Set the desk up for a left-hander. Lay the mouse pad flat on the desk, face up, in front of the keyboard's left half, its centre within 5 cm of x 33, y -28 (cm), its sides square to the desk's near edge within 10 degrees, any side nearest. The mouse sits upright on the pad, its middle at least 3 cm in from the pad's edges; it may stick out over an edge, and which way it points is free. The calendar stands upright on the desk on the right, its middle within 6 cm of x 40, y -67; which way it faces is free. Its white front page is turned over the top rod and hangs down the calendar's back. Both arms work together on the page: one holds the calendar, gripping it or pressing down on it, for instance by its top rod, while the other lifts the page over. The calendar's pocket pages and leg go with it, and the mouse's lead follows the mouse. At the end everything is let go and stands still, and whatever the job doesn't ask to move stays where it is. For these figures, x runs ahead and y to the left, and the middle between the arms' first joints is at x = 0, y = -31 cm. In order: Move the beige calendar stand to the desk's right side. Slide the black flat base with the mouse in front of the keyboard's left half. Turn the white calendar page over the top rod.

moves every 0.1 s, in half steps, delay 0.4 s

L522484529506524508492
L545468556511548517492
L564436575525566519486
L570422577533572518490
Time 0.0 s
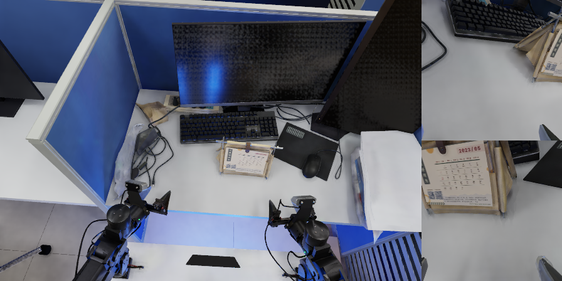C557 R568716327472534590594528519088 L463714335548531582584457467089

L566438571529570521486
L563448567525570523491
L561458563521570523487
L561462559517570523491
L561468555515568521488
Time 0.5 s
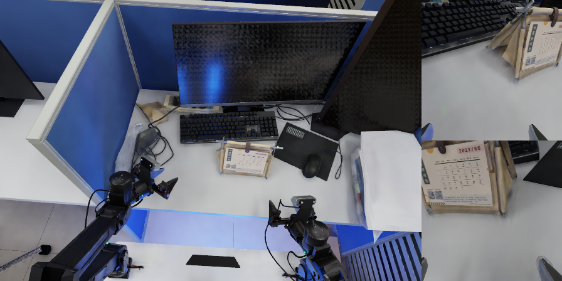C557 R568716327472534590594528519088 L473707350571535562570471435071

L560474547515566519492
L562484543511562515491
L564492541507558512495
L562504529502548506500
L559512519500540500500
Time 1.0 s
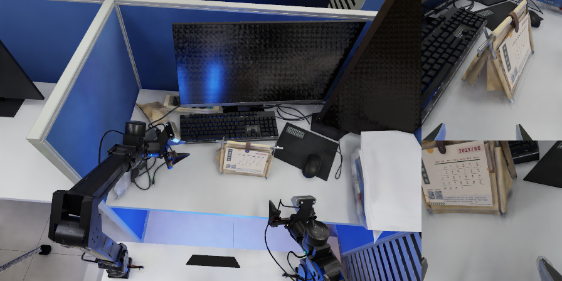C557 R568716327472534590594528519088 L487697369587542526532493405052

L542508508498528498500
L528500501498518496500
L512492493498510496500
L508490492498506494500
L505490490496504494500
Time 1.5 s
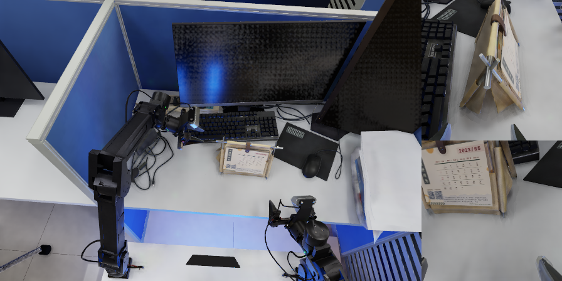C557 R568716327472534590594528519088 L500698382587549496496499400046

L506492492498504494500
L506490492
L506490492
L506490492
L506490492
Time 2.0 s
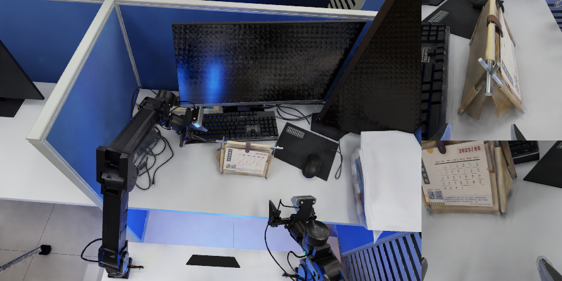C557 R568716327472534590594528519088 L502698382587549491491499400046

L506490492
L506490492
L504494494
L502496496
hold
hold
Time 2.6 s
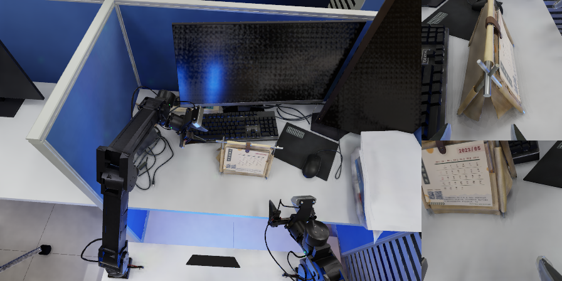C557 R568716327472534590594528519088 L502698382587548491490499401046

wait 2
L522510497500500500489
L544522494500500500489
L554528491500500500485
L550526495500500502490
L536522502502498504491
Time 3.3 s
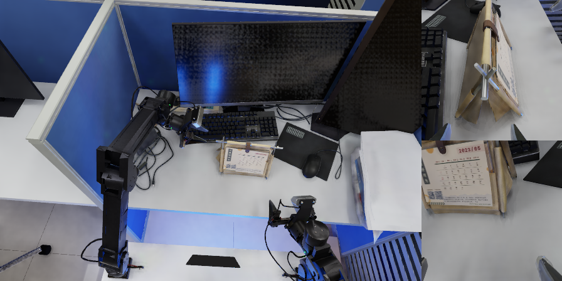C557 R568716327472534590594528519088 L503698381588547490489498401044

L528522505502496504495
R507496518507488488487 L514520505500496504490
R514492535515474475487 L504514508500496504492
R510480546522462469480 L496510508500496504489
R502468548528456467486 L496510508500496504493
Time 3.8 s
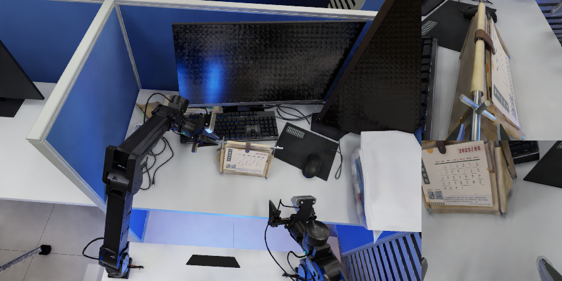C557 R568716327472534590594528519088 L514702379588546488487498401025

R504464548532456466479 L496510506500496504488
R509464550534458464485 L496510506500498504492
R508466548532458464479 L496484502510496503494
R510470548530458464486 L496458498520492501494
R510476546528458465480 L496450498536492500494
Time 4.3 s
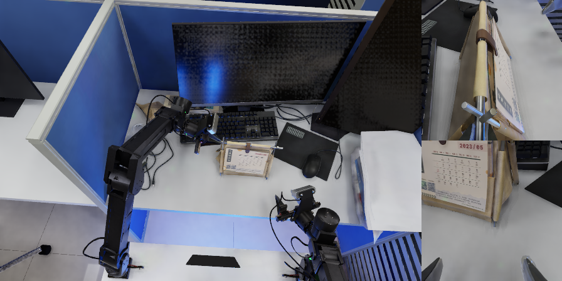C557 R573717335461535585592510538061 L516703379588546488487498401009

R508482544526460465486 L502448504550494495494
R504486542526462467482 L504456504558496493494
R502492540525462471488 L504462504564498493494
R498494542523464473488 L504462506568498493494
R494496542523464475494 L505460510572498490494
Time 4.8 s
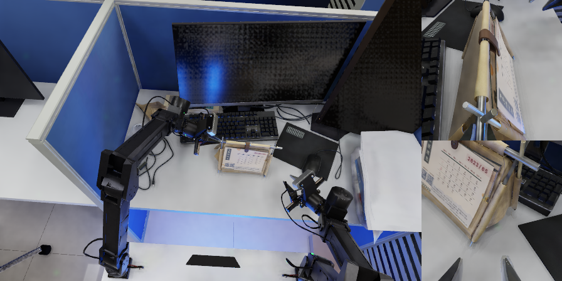C557 R576712348445532577575479562028 L515699377587549497491510401008

R486500543525466479491 L505460510574496490494
R478504543525466483495 L505458510574496490494
R468506546525466487500 L505456510570496492494
R464506548527468489500 L503456512566496493494
R464506544526470493500 L501460512550496493494
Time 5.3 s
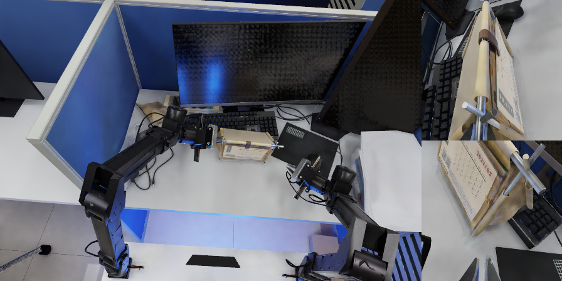C557 R578711359433533567549453573003 L515695376588543518492552415008

R468502542526474493500 L501464512536496492494
R477498527518480495500 L501468510524496495494
R485496513512486497500 L501472510516498495494
R490496501506492502500 L501474510512496495494
R494498496 L501474510510496495494
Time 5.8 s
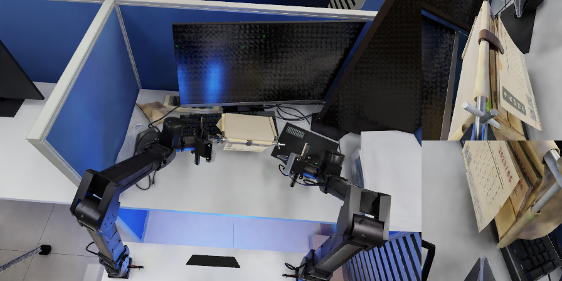C557 R571714371422530556527436572000 L515692375589530533494581441008

R494494496 L501474510510496495494
R494496494 L501476510510496495494
R494496494 L501476510510496495494
R496496494 L501474510510496495494
R496496494 L501476510510496495494
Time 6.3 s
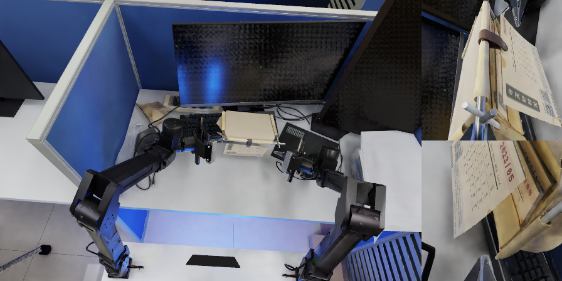C557 R569715375420528553520430568000 L515692375590529534494583445008

R496496494 L501476510510496495494
R494496494 L501474510510496495494
R496496494 L501476510510496495494
R496498496 L501476510510496495494
R496498496 L501476510510496495494
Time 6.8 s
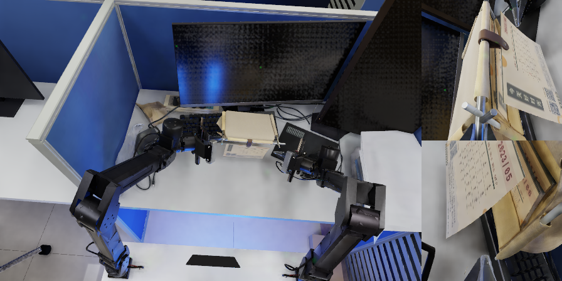C557 R569715375420528553520430568000 L515692375590529534494583445008

R498498496 L501476510510496495494
R498498496 L501474510510496495494
R498498496 L498480506508498496494
R498498496 L498486504
R496498496 L500490504
R498498496 L500492502
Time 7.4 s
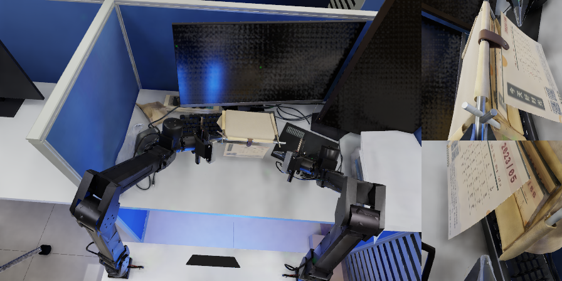C557 R569714375419527552520430568000 L515691376590528535495584446008

L498492502
L498492502
L500492502
L500492502
L498492502
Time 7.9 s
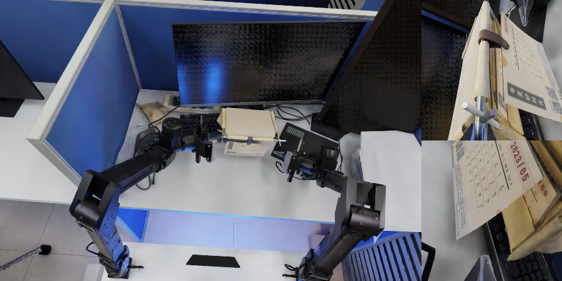C557 R569714375419527552520430568000 L515690376590526536496585448008

L498492502
L498492502
R475508513 L500492502
R451516525 L500492502
R444522531 L498492502
R449524529 L498494502
R460518498 L500494500
R460512464 L508492494
R464496432498498502500 L511490489502506498493
R468482420 L511490489502506498493
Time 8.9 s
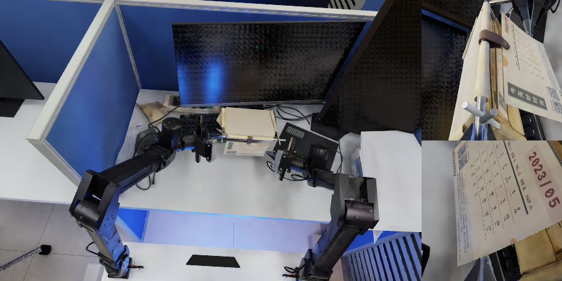C557 R561717378418527551520430569000 L515690377589526537497585448008

R471466411498496502500 L511492489500506498493
R480458413494500502500 L510492492500506498493
R496450426488510499500 L502494498
R498446430484512499500 L502494500
R499434442484512499500 L500494500
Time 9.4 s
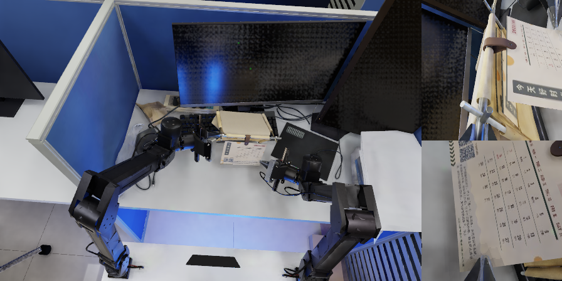C557 R554719365420530552521432570000 L514690377589526538497585448008

R501426450480512499500 L500494500
R503414472478514497500 L502494500
R503406486478514497500 L500494500
R505406512478516497500 L500494500
R506406530478516499500 L502494500
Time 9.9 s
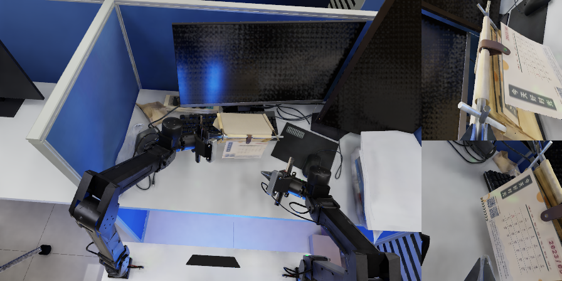C557 R552702348422532554524436573000 L515689376589526536496585448008

R507414556480516499500 L502494500
R508424572480516499500 L500494500
R509444592480516497500 L500494500
R509458602482516497500 L502494500
R510486612482516499500 L502494500
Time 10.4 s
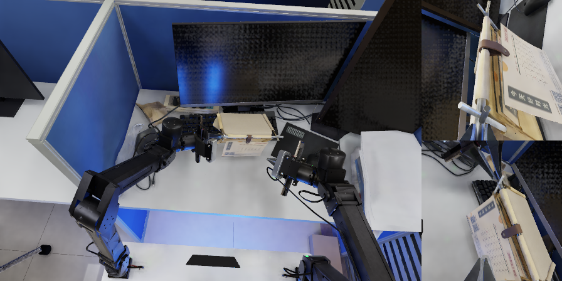C557 R552677349427539556530446578000 L515689376589526536496585448008

R508502616482516499500 L500494500
R539520592478518495500 L500494500
R571530564474518491500 L502494500
R616538530469520484514 L468490510478496497494
R639544509465520478505 L435486517454494494494
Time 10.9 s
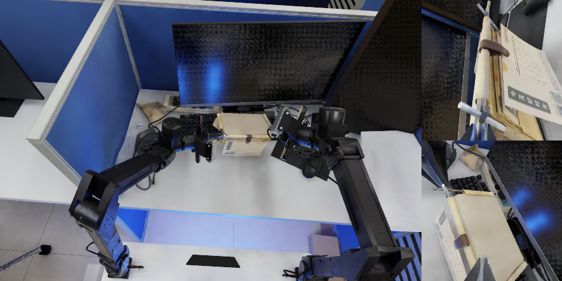C557 R553665372433548556538457582000 L515689376589526536496585448008

R642560505468520470500 L411484521438492493494
R635574511474520463500 L411486517434492493494
R625590524482520453508 L416492508430494494494
R622596534487520447509 L420494506430496494494
R620600544493520442511 L420500504428496494494
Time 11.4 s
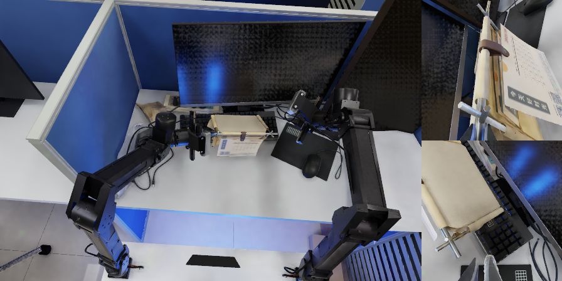C557 R575672384446566553548472583005 L507688379589530535500575434008

R623604550497520438507 L418500502425496492494
R625602550497520438509 L426498498431498491494
R625598552499520438506 L436496493435500489494
R617590546499518450506 L459496486453502490494
R606580543500514460500 L481496481467502488494
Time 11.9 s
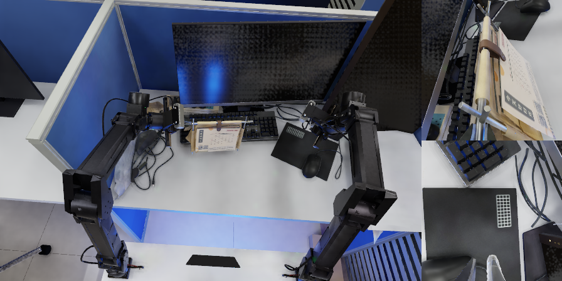C557 R602695390482586548549466580013 L486684386587542525510535407008

R594568535501510474500 L499492482481504489494
R586562532501506482500 L505488486487504489494
R574552528503502490500 L507490488491504488494
R565544527504500494500 L507492488491504488494
R545528520 L507492488493502488494
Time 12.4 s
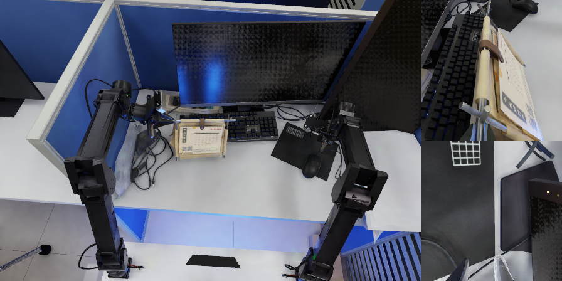C557 R626718399519587544543452576022 L473684388586548514514503401008

R529514515 L507492488491502488494
R514502509 L507490490493502490494
R508498508 L507488488493502490494
R508496506 L505488488493502490494
R508498504 L505488488493502490494
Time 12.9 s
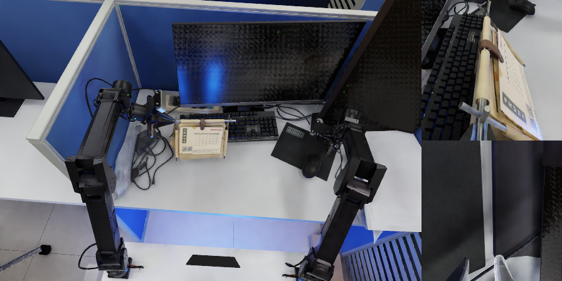C557 R639731403523587544542450576022 L473684388587548513514502401008

R508498504 L507490488493502490494
R508498504 L507488488493502490494
R508498502 L507488488493502490494
R508498502 L505488488493502490494
R508498504 L505488488493504490494
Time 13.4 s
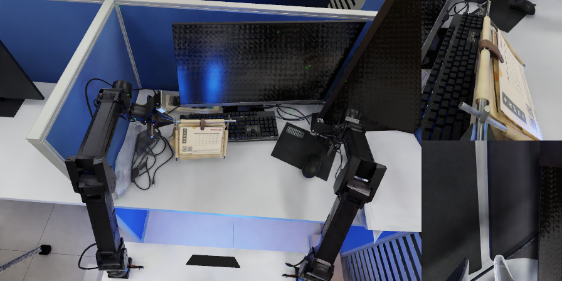C557 R640731404523586545542450575022 L473684388587548513514502401008

R508498504 L507488488493504490494
R508498502 L507490488492502490494
R508498502 L505494488492502490494
R508498502 L505494488492502490494
R508498502 L507494488492502490494
R508498502 L507494488492502490494
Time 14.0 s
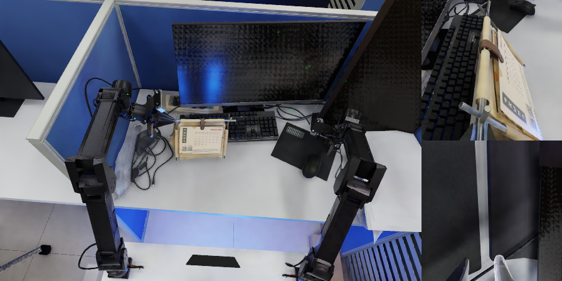C557 R640731404523586545542449575022 L473684388587548513514502401008

R508498502 L507494490492502490494
R506498502 L505492490493502490494
R506500502 L505492488493502490494
R504500502 L507492488493502490494
L507492488492502490494
L507490488493502490494
L507490488493502490494
L505488488493502490494
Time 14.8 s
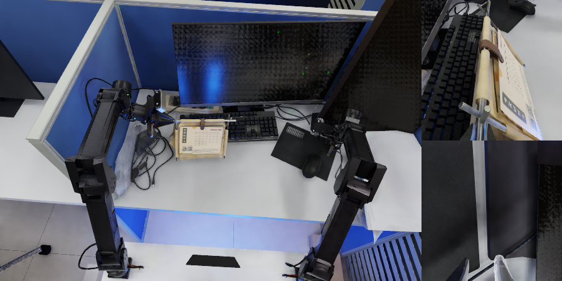C557 R640731404524586545542449575022 L473684388587548513514502401008

L505488488493502490494
L507488488492502490494
L507488488492502490494
R505508512 L505488488493502490494
R509520524 L507490488493504490494
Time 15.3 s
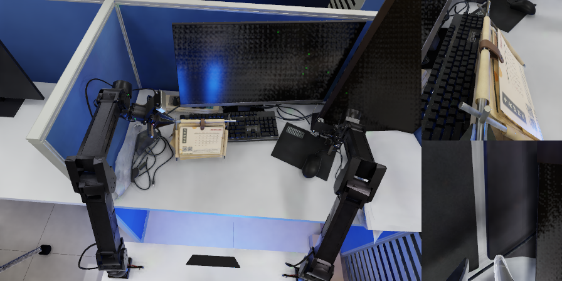C557 R641731404524586545542449575022 L473684388587548513514502401008

R509532528 L507490488493504490494
R509534526 L507490488492502490494
R507532520 L507492488492502490494
R505534516 L507494488492502490494
R507522514 L505494488492502490494
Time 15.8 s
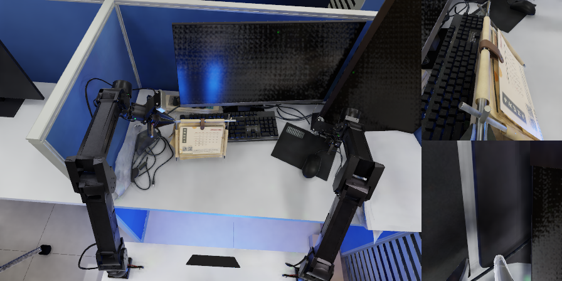C557 R642733408525585546541448575022 L473684388587548513514502401008

R507520518 L505492488492502490494
R502520506 L507492488492502490494
R498516498 L507492488493502490494
R495516488498502500500 L505492488493502490494
R495520476486504505500 L505492488493502490494
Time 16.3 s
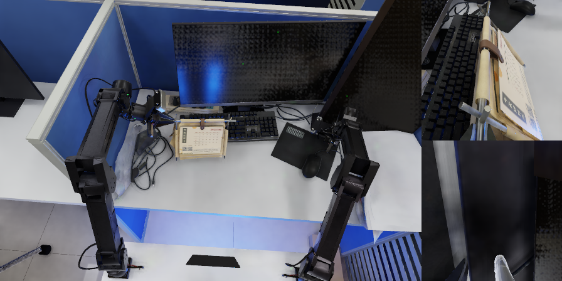C557 R644737411524586544541450576023 L473684388587548513514502401008

R494522462477506511500 L507490488493502490494
R489528448469508516500 L507490488493502490494
R489530440467508516500 L507488488493504490494
R487532441469506516500 L507488488493504490494
R485534449473506513500 L507488488492502490494
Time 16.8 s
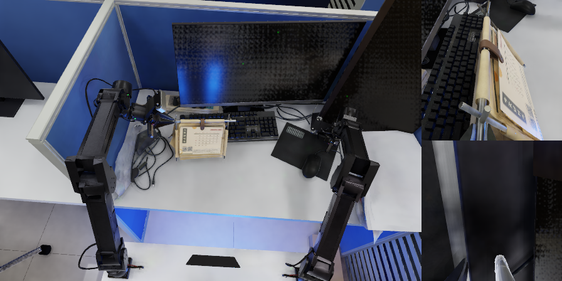C557 R644737411524587543542450576024 L473684388587548513514502401008

R484534453473498511506 L505492488492502490494
R484536455473494511506 L507492488492502490494
R483538451473490511500 L507492488492502490494
R482538453474492509500 L507494488492502490494
R482536453472486509511 L505494488492502490494
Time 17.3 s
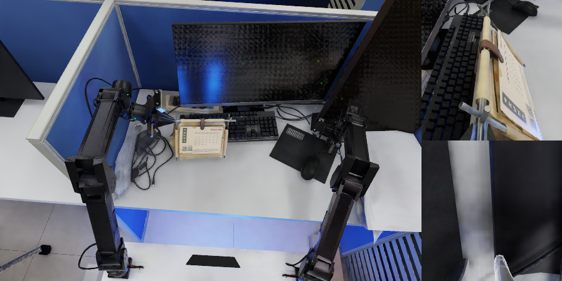C557 R644737405521593531548463580024 L473684388587548513514502401008

R479540449468480508511 L505492488493502490494
R477542445466476508506 L507492488493502490494
R477544449470484510500 L507492488493502490494
R480542453474492509500 L505490488493502490494
R482542455476498509500 L505488488493502490494
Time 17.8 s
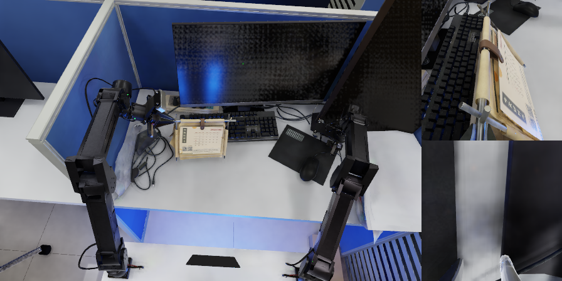C557 R643737403518595527541468585034 L473684388587548513514502401008

R482544457477500511500 L507488488493502490494
R500500500500500500500 L507488488493504490494
L507488488493504490494
R498508496 L507488488492502490494
R498508494 L505492488492502490494
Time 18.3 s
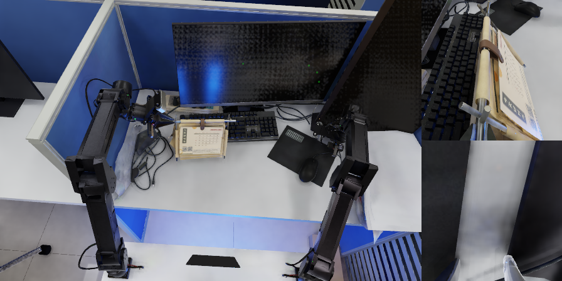C557 R643737402517595524533471590036 L473684388587548513514502401008

R498508494 L507492488492502490494
R498508494 L507492488492502490494
R498508494 L505492488492502490494
R498508494 L505492488492502490494
R498508494 L507494488492502490494
R498508494 L507492488493502490494
R498508494 L505492488493502490494
R498508494 L505492488493502490494
R498508494 L507490488493502490494
R498508494 L507490488493502490494
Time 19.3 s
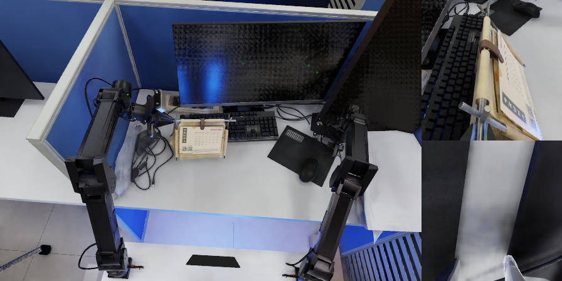C557 R643737402517595524533471590037 L473684388587548513514502401008

R498508494 L505488488493502490494
R498508494 L507488488492504490494
R498508494 L507488488492504490494
R498508494 L505490488493502490494
R498508494 L505494488492502490494
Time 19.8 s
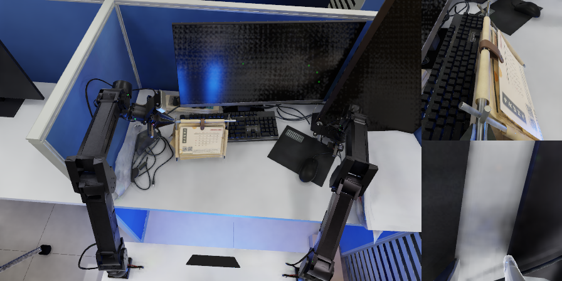C557 R643737402517595525533471590037 L473684388587548513514502401008

R498508494 L505494488493502490494
R498508494 L507490488493502490494
R498506496 L507490488493502490494
R498506496 L505490488493502490494
R498506494 L507490488493502490494
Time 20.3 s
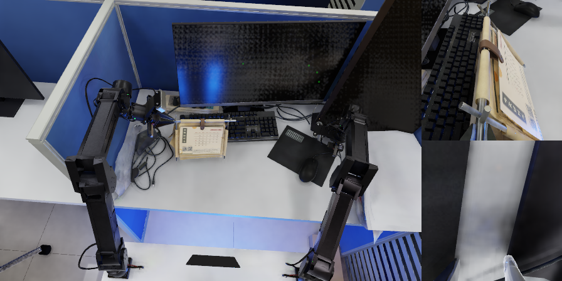C557 R643737402517595525533471590037 L473684388587548513514502401008

R498508494 L507490488493502490494
R498508494 L505488488493502490494
R498506496 L505488486493502490494
R498506496 L507488486492502490494
R498506494 L507488486492502490494
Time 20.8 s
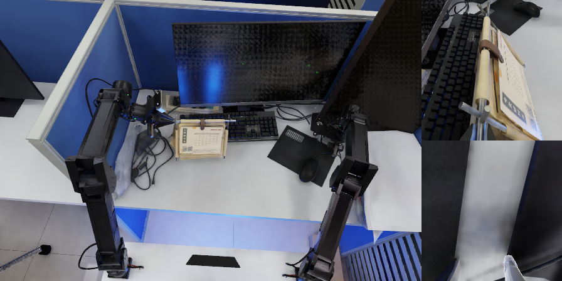C557 R643737402517595525533471590037 L473684388587548513514502401008

R495510480482494507500 L505488486493502490494
R492516466469488512500 L505488488493502490494
R482518457467478512512 L507488488493502490494
R473518449468468508512 L507488488493502490494
R468516454474462505516 L505488488493502490494
R464516460478460503510 L505488486493502490494
R460516462480460503515 L507488486493504490494
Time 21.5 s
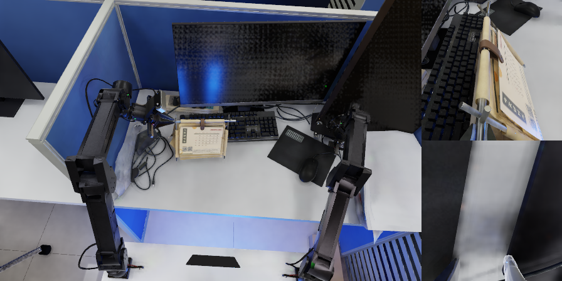C557 R643737402514597519529478593039 L473684388587548513514502401008

R458516466482460503511 L507488488493504490494
R454516462482460505516 L505488488492502490494
R452516458482460507511 L505492488492502490494
R450516459482460507515 L507492488492502490494
R440516453482452507510 L507492488492502490494
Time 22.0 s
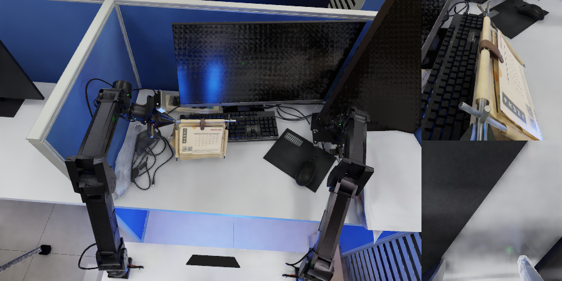C557 R639737396511599511502489599062 L473684388587548513514502401008

R437518445480450507510 L505494488492502490494
R444514455486458507506 L505494488492502490494
R445514451486460507500 L507492488493502490494
R445514449488460507500 L507492488493502490494
R445512449488460507500 L505492488493502490494
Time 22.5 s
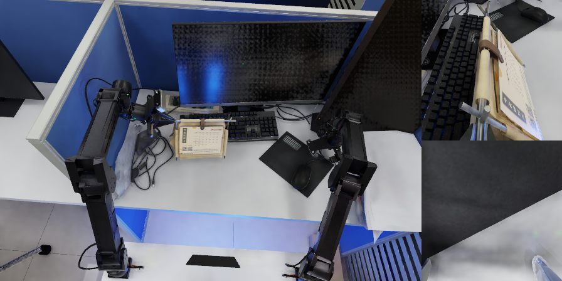C557 R631738390511599507472496596084 L473684388587548513514502401008

R445514451488462507500 L505490488493502490494
R445518447488476507500 L505490488492502490494
R445518443488488507500 L507488488493502490494
R432516427486498507500 L505488488493502490494
R428514424485506511500 L505488488493502490494
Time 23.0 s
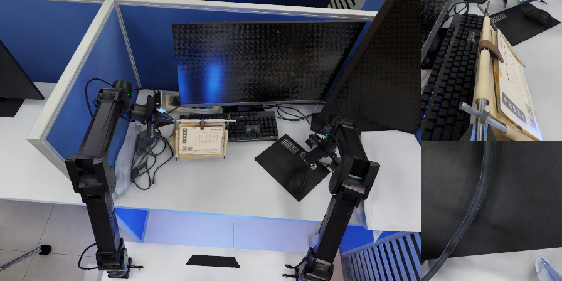C557 R623738382510599506445501583087 L473684388587548513514502401008

R443514437488514509500 L507488488493502490494
R445516437488516509500 L507490488493502490494
R443518439488518509500 L505488488493502490494
R441518441488518509500 L505488488492502490494
R441518443487518511500 L507488486492502490494
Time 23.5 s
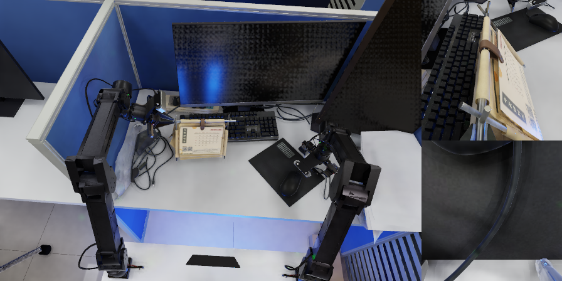C557 R615738374510599506442501582088 L473684388587548513514502401008

R443516447487516511500 L507488488493502490494
R447516451487512511500 L507490488493504490494
R439516443487514513500 L505490488493504490494
R441514447485512515500 L505490488493502490494
R458510458487508513500 L507494488492502490494
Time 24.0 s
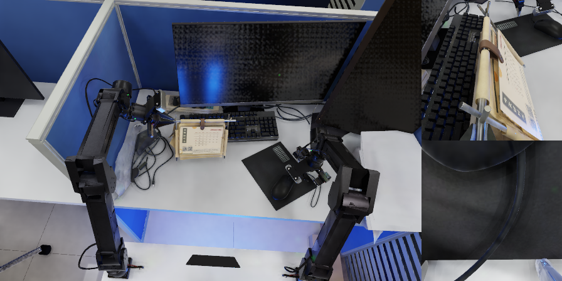C557 R607738367513599506453501588088 L473684388587548513514502401008

R449512451487510515500 L507494488492502490494
R452512454487510515500 L505492488492502490494
R464512464489506511500 L505492488492502490494
R466512468489506511500 L505492488492502490494
R471512471489504511500 L507492488493502490494
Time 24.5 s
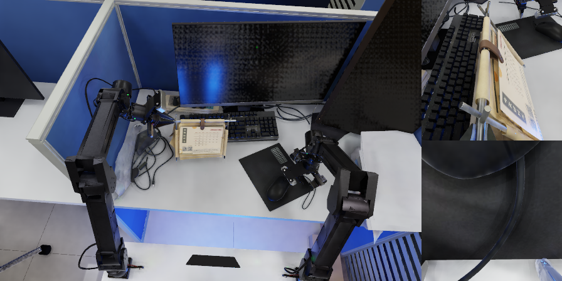C557 R603738363513599505459501591088 L473684388587548513514502401008

R475510473489500511500 L507492488493502490494
R477510473489498511500 L505492490494502492494
R475510473489498511500 L506490492496502492494
R500500500500500500500 L506490492496502492494
L506490492496502492494
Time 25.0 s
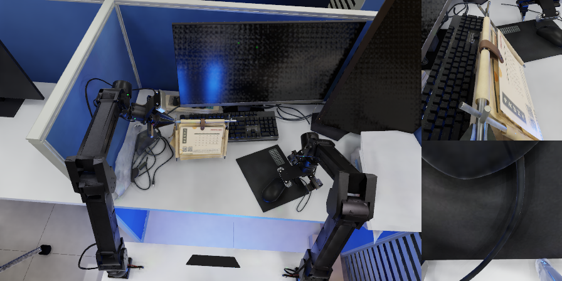C557 R600738361513599504463501593088 L473684388587547512514501401008

R498502496 L506490492496502492494
R498502496 L506492492496502492494
R498502496 L506492494496502492494
R498502496 L506490494496502492494
R498502496 L506490492496502492494
R498502496 L506494492496502492494
R498502496 L506494492496502492494
R498502496 L506494492496502492494
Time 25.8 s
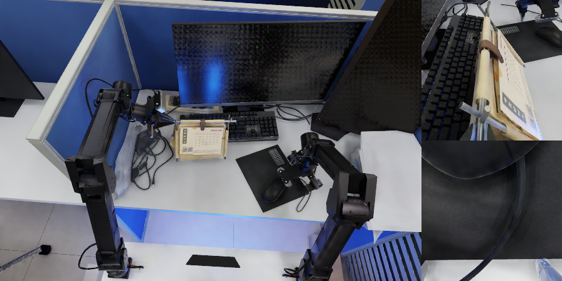C557 R600738361513599504463501593088 L473684387587547512514501401008

R498502496 L504494494496502492494
L506492494496502492494
L504494494496502494494
L502496496
L504498496
L504498496
L504498496
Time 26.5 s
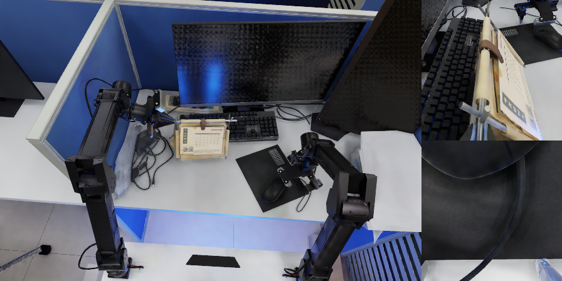C557 R600738361513599504463501593088 L473683387588546512513500401008

L504498496
L502498496
L502498496
L504498496
L504498496
L504498496
L504498496
L504498496
L502498496
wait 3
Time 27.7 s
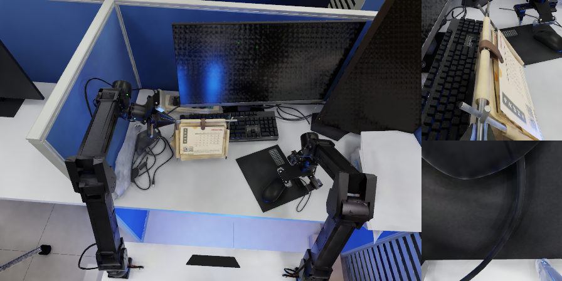C557 R600738361513599504463501593088 L473683387588545511513499401008

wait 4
R479502481494502506500
R460504464489504511500
R448504455491510512500
R444502453493514510500
R442502457494516508500
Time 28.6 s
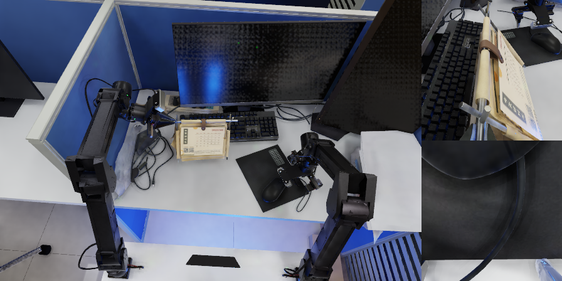C557 R599738361513599504463501593088 L474683386589545510513498401008

R444506461494518506500
R446508463494518506500
R446508463494518506500
R440508461494518508500
R434506459494520508500
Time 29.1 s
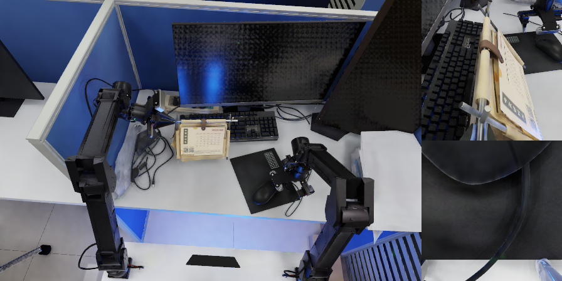C557 R590738354511599502472501596088 L474683386589545510513498401008

R430506462495520510500
R428506464495522512500
R414502460495528512500
R396500461495526514500
R396500471495530516500
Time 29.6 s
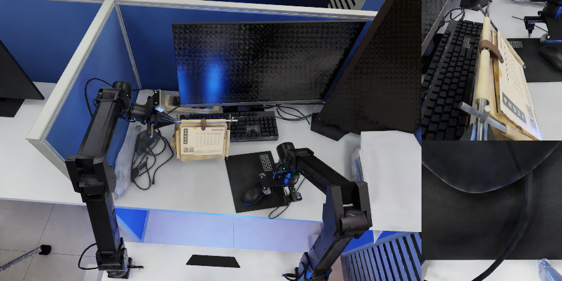C557 R581738349514599501484501599088 L474683386589545510513498401008

R428498494497524512500
R440500505498516508500
R434502507500508508500
R434504509500504508500
R432502509500502508500
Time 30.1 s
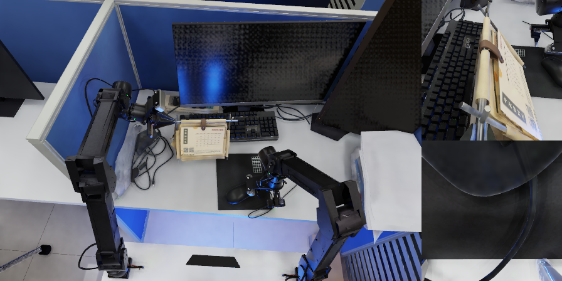C557 R567738343512599498501502600088 L474683386589545510513498401008

R429500512501500510500
R416500510501500512500
R426496506499500512500
R406492509499502512500
R404496507499500512500
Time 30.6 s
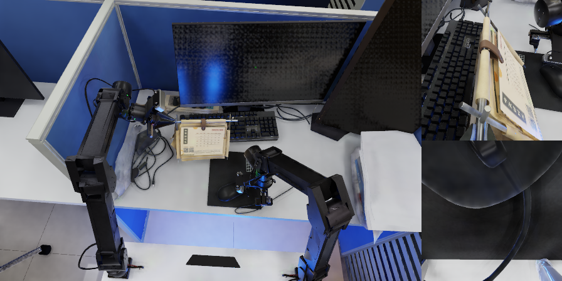C557 R556738345515599497506502600088 L474683386589545510513498401008

R432500503498502508500
R444502507500504506500
R438506505500502506500
R450508505500500508500
R464510502500500508500
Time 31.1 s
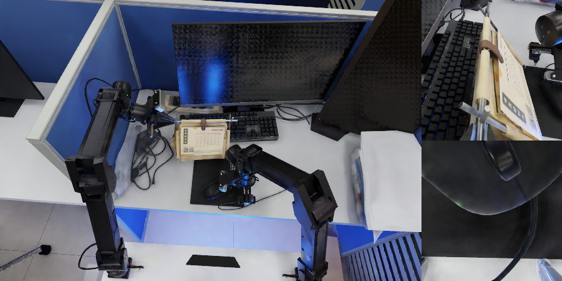C557 R542738346512599497504503600088 L474683386589545510513498401008

R484498499499500510500
R496482500499500510500
R504456498499500526500
R514432495500500536500
R516418503504500542500
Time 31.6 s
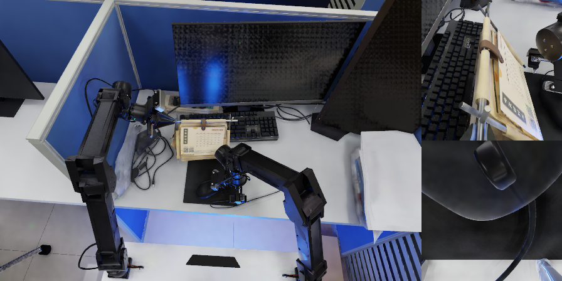C557 R535738347514599498506501600088 L474683386589545510513498401008

R516422503506498542500
R514426501506498540500
R514424503506498542500
R506450504503498528500
R500478502503498514500
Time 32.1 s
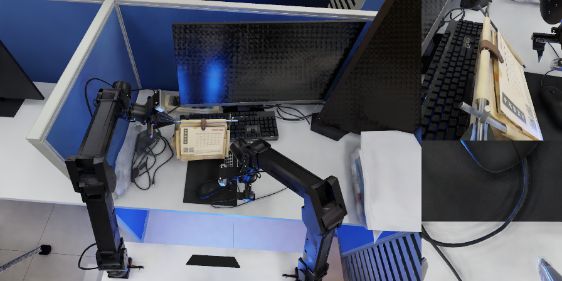C557 R539728345494600496507504600088 L474683386589545510513498401008

R494496502502496504500
R494498504
R500500500500500500500
R500500500
hold
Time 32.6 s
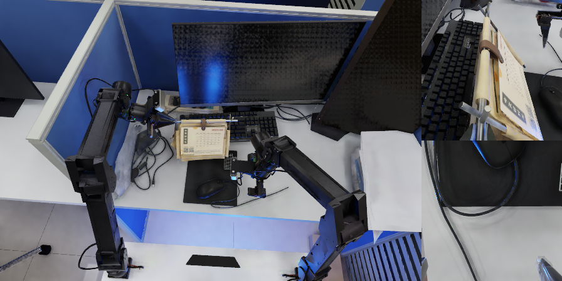C557 R542718344475597497506505600088 L474683386589545510513498401008

R498494506
R498494506
R498494506
R498494506
R498494506
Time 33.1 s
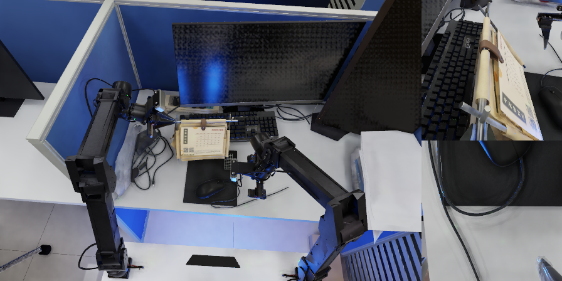C557 R542719344475597496506506600088 L474683386589545510513498401008

R498494506
R498494506
R498494506
R498494506
R498494506
R498494506
R498496504
R498496504
R498496504
R500496504
R500496504
R498496504
R498496504
R498496504
R500496504
R498496504
R498496504
R500496504
R500496502
R500496502
R500498502
R540484508513498517467
R583470516524496535467
R603460525532494546460
R591462525535490548466
R578470530538488546462 L529502488518506497494
R570476538544488544477 L557504479536512494494
R559484553550490541483 L575496476552516493494
R551490561554492539492 L577488480558516491494
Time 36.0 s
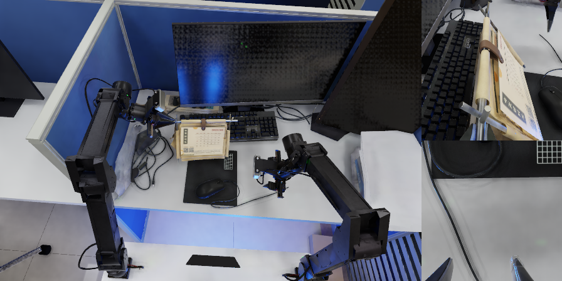C557 R558714346456589509508494600040 L474683386589544510513498401008

R542496570556494537500 L573492486558512493494
R538498574558498535500 L574496490558510495494
R522498571554498529500 L572498496562506497494
R509496568549498524500 L568500505564500501494
R489496563539496518500 L569502511566496501494
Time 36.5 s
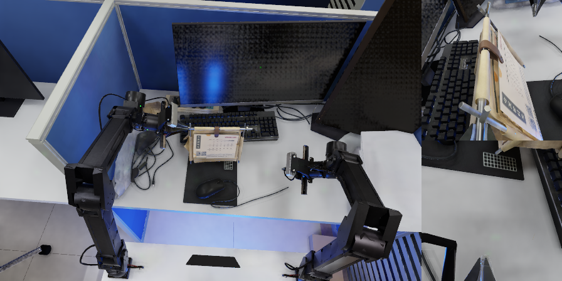C557 R575712357430563533511464593000 L487685380592537512503525403008

R475498557531494512500 L569500511568496501494
R466498548522494509500 L563496513564494499494
R466500540518496507500 L557494515560492499494
R475498527512496505500 L537494520546490500494
R485496517508498504500 L521494521532490500494
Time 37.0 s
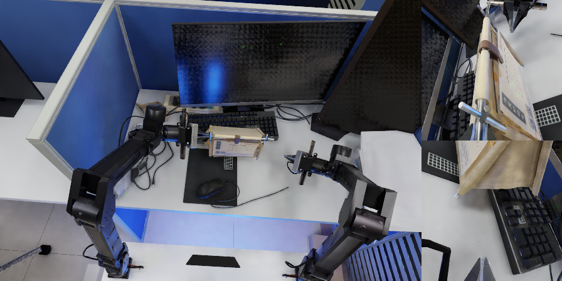C557 R578715373421535550520437575000 L505688375595528516495562422008

R494496508 L505492522520488499494
R498496504 L497492524514488499494
L497494522510488499494
L497494520510488501494
L497492520510488499494
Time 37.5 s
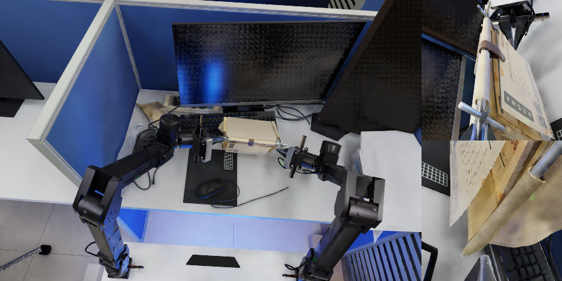C557 R572715380419527551520431569000 L516688373596521520494583444008

L497492520510488499494
L497492520508488500494
L497492520508488500494
L497492520508488502494
L497492520508488502494
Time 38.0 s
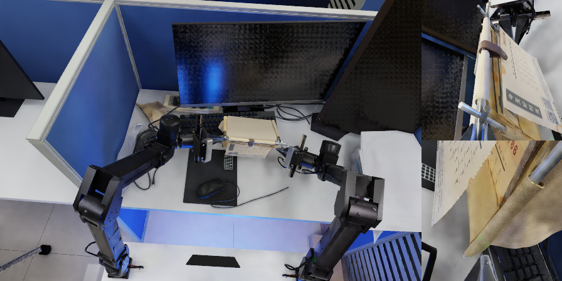C557 R572715380419527552521430569000 L516689374596520521494584446008

L497492520508488500494
L497490520508488500494
L497488520508488500494
L497490520508488500494
L497490520508488500494
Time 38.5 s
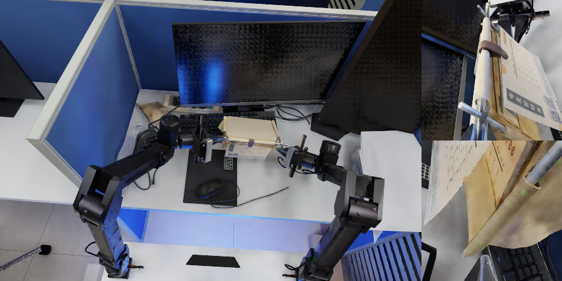C557 R572715380419527552521430568000 L516689374596520521494584445008

L497490520508488500494
L497490520508488500494
L497490520508488500494
L499492516506492500494
L498496508504494500494
L500496504
L500496504
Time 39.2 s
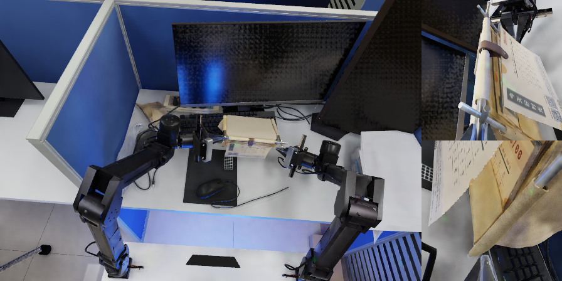C557 R572715380418526552521430568000 L516688375595520523495584447008

L498496504
L498496504
L498496504
R482502501500498500500 L498496504
R462504502500496500500 L498496504
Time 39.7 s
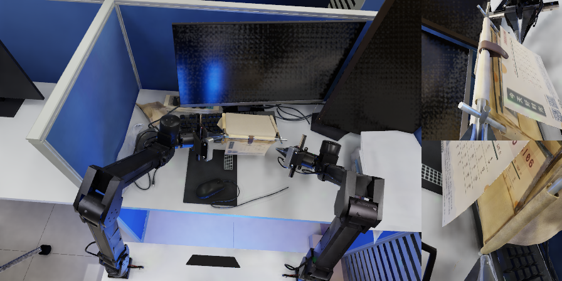C557 R572715380418526552521430569000 L516688376595520526497585448008

R450506505500496498500 L498496504
R452508508500498498500
R454508508500498498500
R454508508
R464504502
R470502494
R486498467
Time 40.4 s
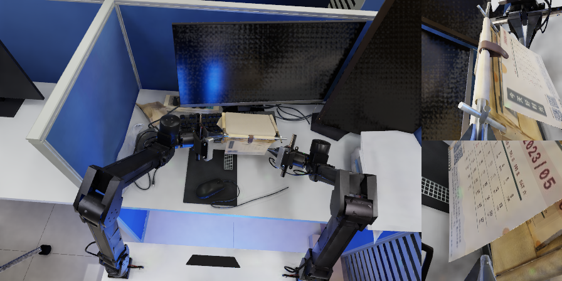C557 R562716380416526547518430569000 L516688376594520527497585448008

R495492444502506498500
R499480432500508498500
R499474432498510496500
R499462436494510496500
R499458434488510497500
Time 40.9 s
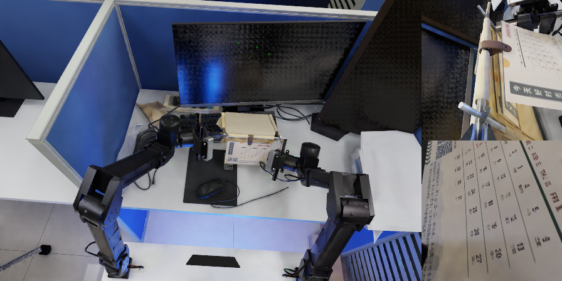C557 R554718375416527546517431571000 L516688376594520527497585448008

R499446440486512499500
R499440444484512499500
R500428458482512497500
R500422468480514497500
R501410488482514497500
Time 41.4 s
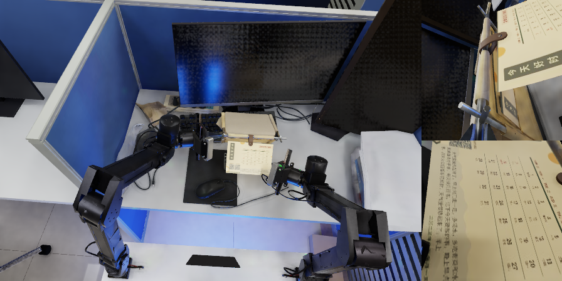C557 R553708358419529550520433572000 L516688376594519527497585448008

R504406502480516497500
R505410528480516497500
R506414542480516499500
R507430566480516499500
R508440578480516499500
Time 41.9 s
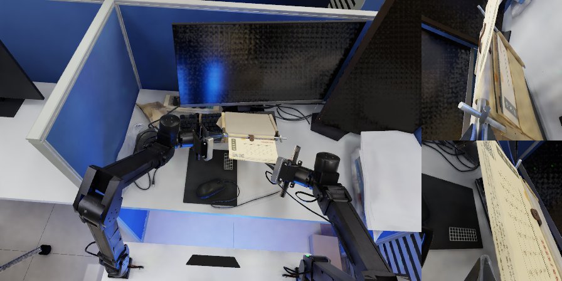C557 R552687351423535553525441576000 L516688376594519527497586448008

R509462592480518497500
R507476600480518497500
R509500604482518497500
R511518602482516499500
R539516564484514501500
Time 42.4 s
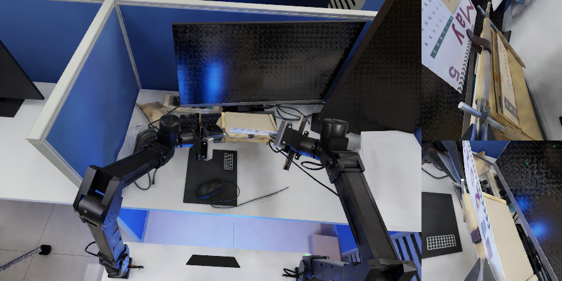C557 R553667366429543555533451581000 L516688376594519527497585448008

R565504527484512501500
R585488484486508503500
R584486460486502505500
R560500423484500507500
R537506398486498509500
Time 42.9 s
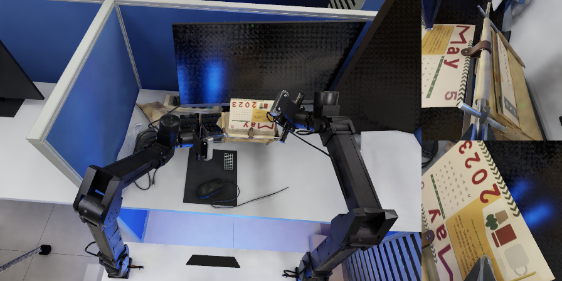C557 R557669387435551556543463583000 L516688376594519527497585448008

R512518375487496511500
R501524366487498511500
R487536366487498511500
R480544375489496511500
R466558388488496509500
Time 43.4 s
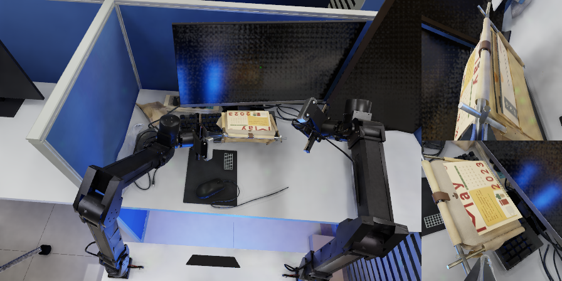C557 R573669372434554552548477585000 L516688376594519527497586448008

R457566394488496509500
R445576407488496509500
R438582417488494509500
R440578431490496507500
R449572439490498505500
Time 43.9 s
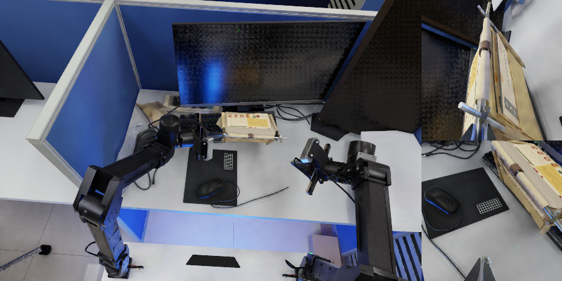C557 R569680342429554545548490587000 L516688376594519527497586448008

R468548462494502502500
R483530481
R496512496
R500506502
R502502502
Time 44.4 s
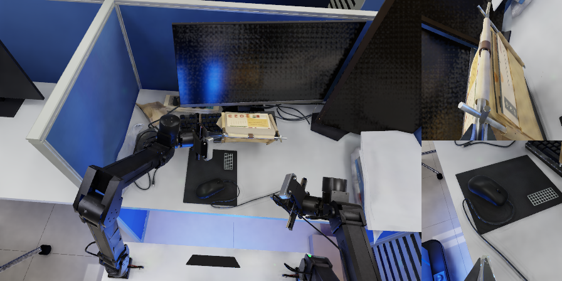C557 R554698322423552537544501590000 L516688376594519527497586448008

R504502502
R504502502
R502502502
R502502500
R504502502
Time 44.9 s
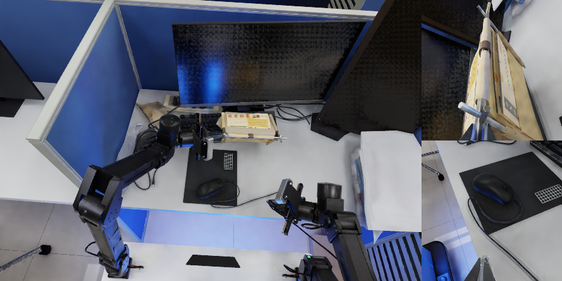C557 R553701320423552537545502589000 L516688376594519527497586448008

R504502502
R502502502
R502502500
R504502502
R504502502
R502502502
R502502500
R504502502
R504502502
R502502502
hold
R504502502
R504502502
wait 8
R500500500500500500518 L536500498484500501494
R500500500500500500518 L572500494466498502494
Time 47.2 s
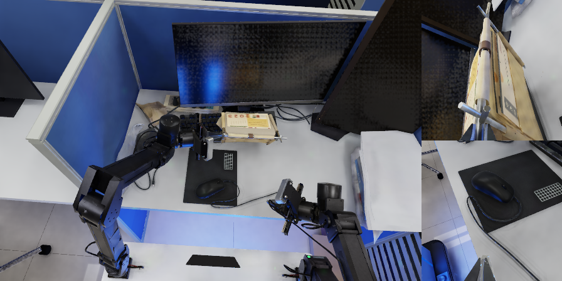C557 R553701321424553538545502589000 L516688376594519527497586448008

R500500500500500500530 L594506493454496502494
R500500500500500500519 L592518497448494505494
R500500500500500500528 L586522504450492505494
R500500500500500500519 L584518504450490505494
R500500500498500500528 L586518500452492504494
R500500500500500500519 L588518500452492504494
R500500500500500500528 L588524500454492502494
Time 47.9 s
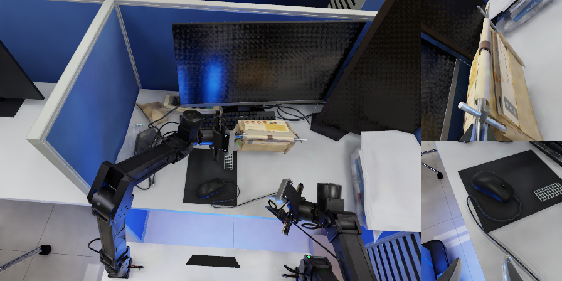C557 R553701321424553538545502589039 L534686375595526520496570429008

R500500500500500500519 L588526500456492502494
R500500500500500500510 L588526498458492502494
L586526498458492502494
L576532498464494502494
L564538501470494504494
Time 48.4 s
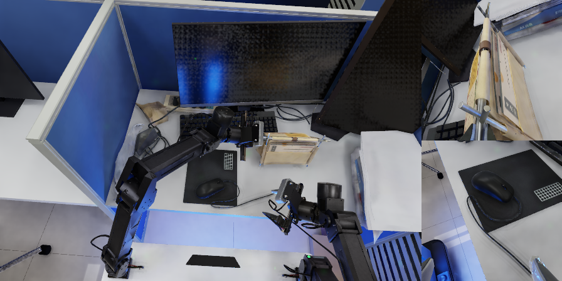C557 R553701321424553537545502589082 L556688374594532513498542409008

L544550502480494503494
L530556502488494503494
L520550505496496502494
L514542507
L506532508
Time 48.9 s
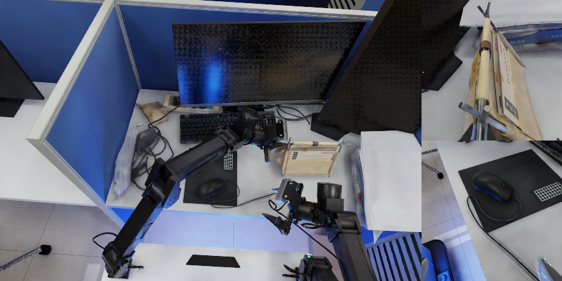C557 R553701321424553537545502589087 L575694373593535506500518402008

L502534506
L500530504498496502514
L498526504496496502506
L498524504496496504500
L496526502496496506500
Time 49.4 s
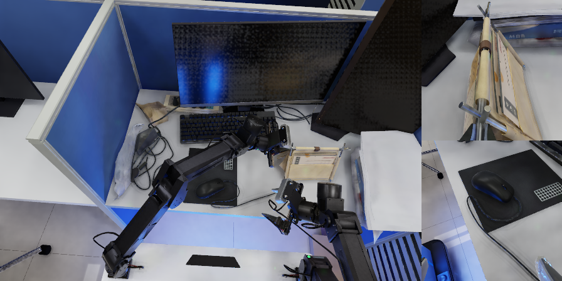C557 R553701321424553537545502589087 L579702373593535506501516401008

L496528502494496506500
L496528502494496506500
L496526502496498506500
L496526502496498506511
L496526502496498506511
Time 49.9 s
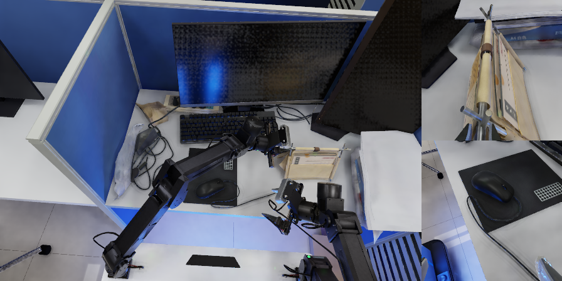C557 R553701321424553537545502589087 L579702373594533507501517401014

L496526502496498506507
L496526502496496506500
L496526502496498506500
L496526502496496506500
L496524502496498506513
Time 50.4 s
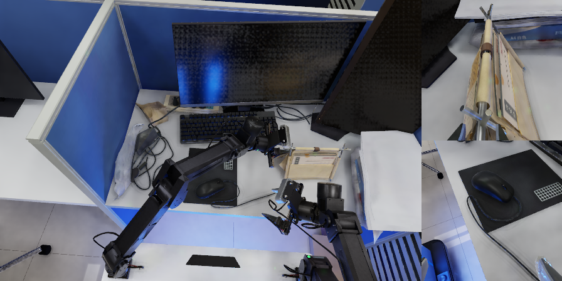C557 R553701321424553537545502589087 L579702373594533507501516401024

L496526502496496506513
L496526502496496506508
L496526502496498506500
L496524502496498506500
L496524502496496506500
L472512501496496506500
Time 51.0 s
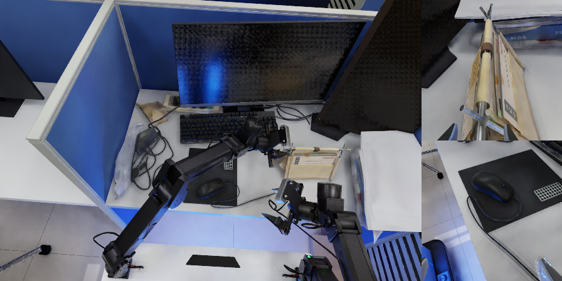C557 R553701321424553537545502589087 L579702373594533507501516401036

L448500499496498506500
L432476495
L428458498
L435456491
L443462483
L457482486496498506500
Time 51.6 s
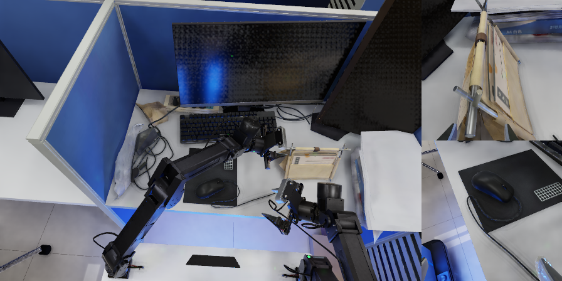C557 R553701321424553537545502589087 L574702371593535506501515401037

L470498494494498506500
L484518497494498506500
L490524499494498508500
L494522500494496506500
L494518502496496506500
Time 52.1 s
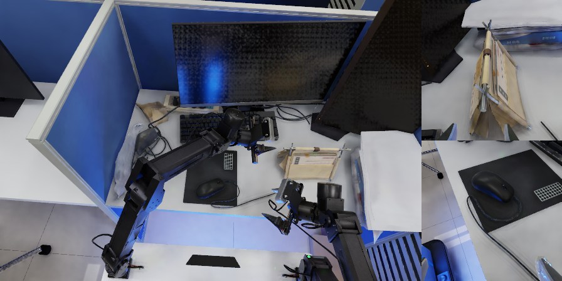C557 R553701321424553537545502589087 L562688369594533507501517402037

L494516502496496506500
L494518502496498506500
L494518502496496506500
L494516502496496504500
L494516502496496504500
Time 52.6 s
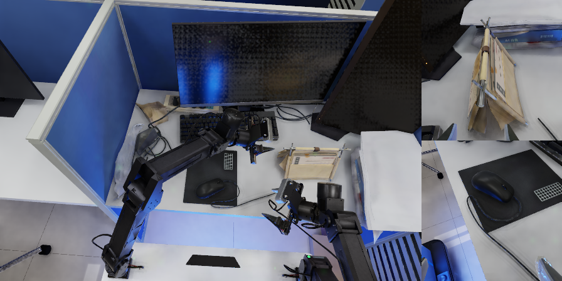C557 R553701321424553537545502589087 L561688369594534507501516401037

L496516502496498504500
L496516502496496506500
L494516502496496506500
L494516502496496506500
L494516502496496504500
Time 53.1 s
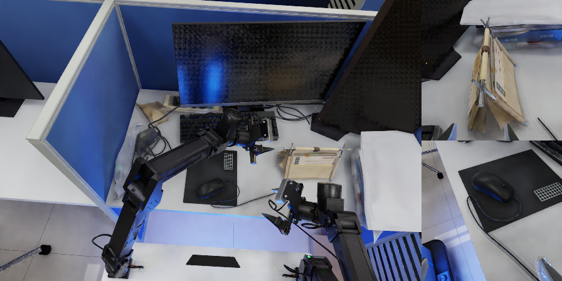C557 R553701321424553537545502589087 L561688369594534507501516401037

L496516504496496504500
L496516504496496504500
L496518502496498506500
L496516502496498506500
L494518502496496506500
L494520502496496506500
L494522502496496506500
L494520502496496506500
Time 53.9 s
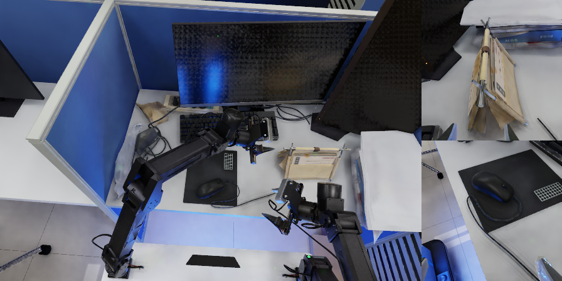C557 R553701321424553537545502589087 L561688369594534507501516401037

L496520502496496504500
L496520504496496504500
L496518504496496506500
L494518502496498506500
L494518502496498506500
L494520502496496506500
L496518502496496506500
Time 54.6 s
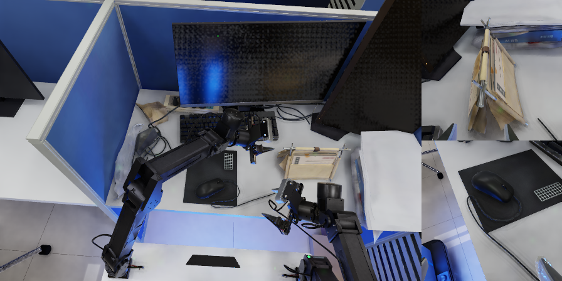C557 R553701321424553537545502589087 L561688369594534507501516401037

L496518504496496504500
L494518502496496504500
L496518502496496506500
L496520502496498506500
L494518502496496506500
L496518502496496506500
L496520502496496506500
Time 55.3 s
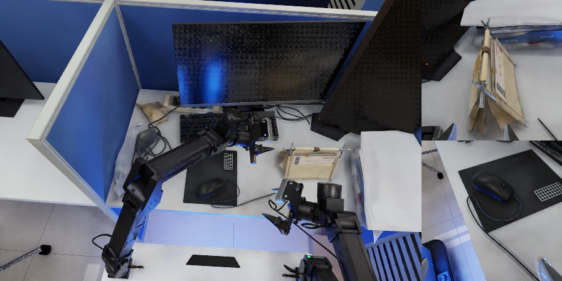C557 R553701321424553537545502589087 L561688369594534507501516401037

L494520502496496506500
L494518504496496506500
L496520504496496506500
L496520502496496506500
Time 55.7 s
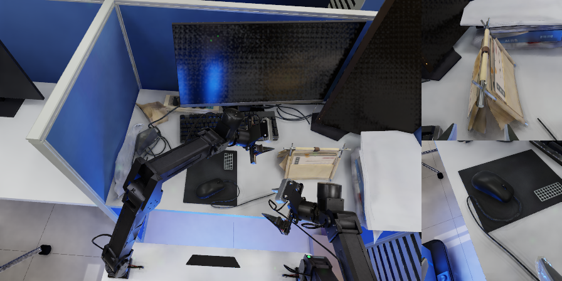C557 R553701321424553537545502589087 L561688369594534507501516401037

done
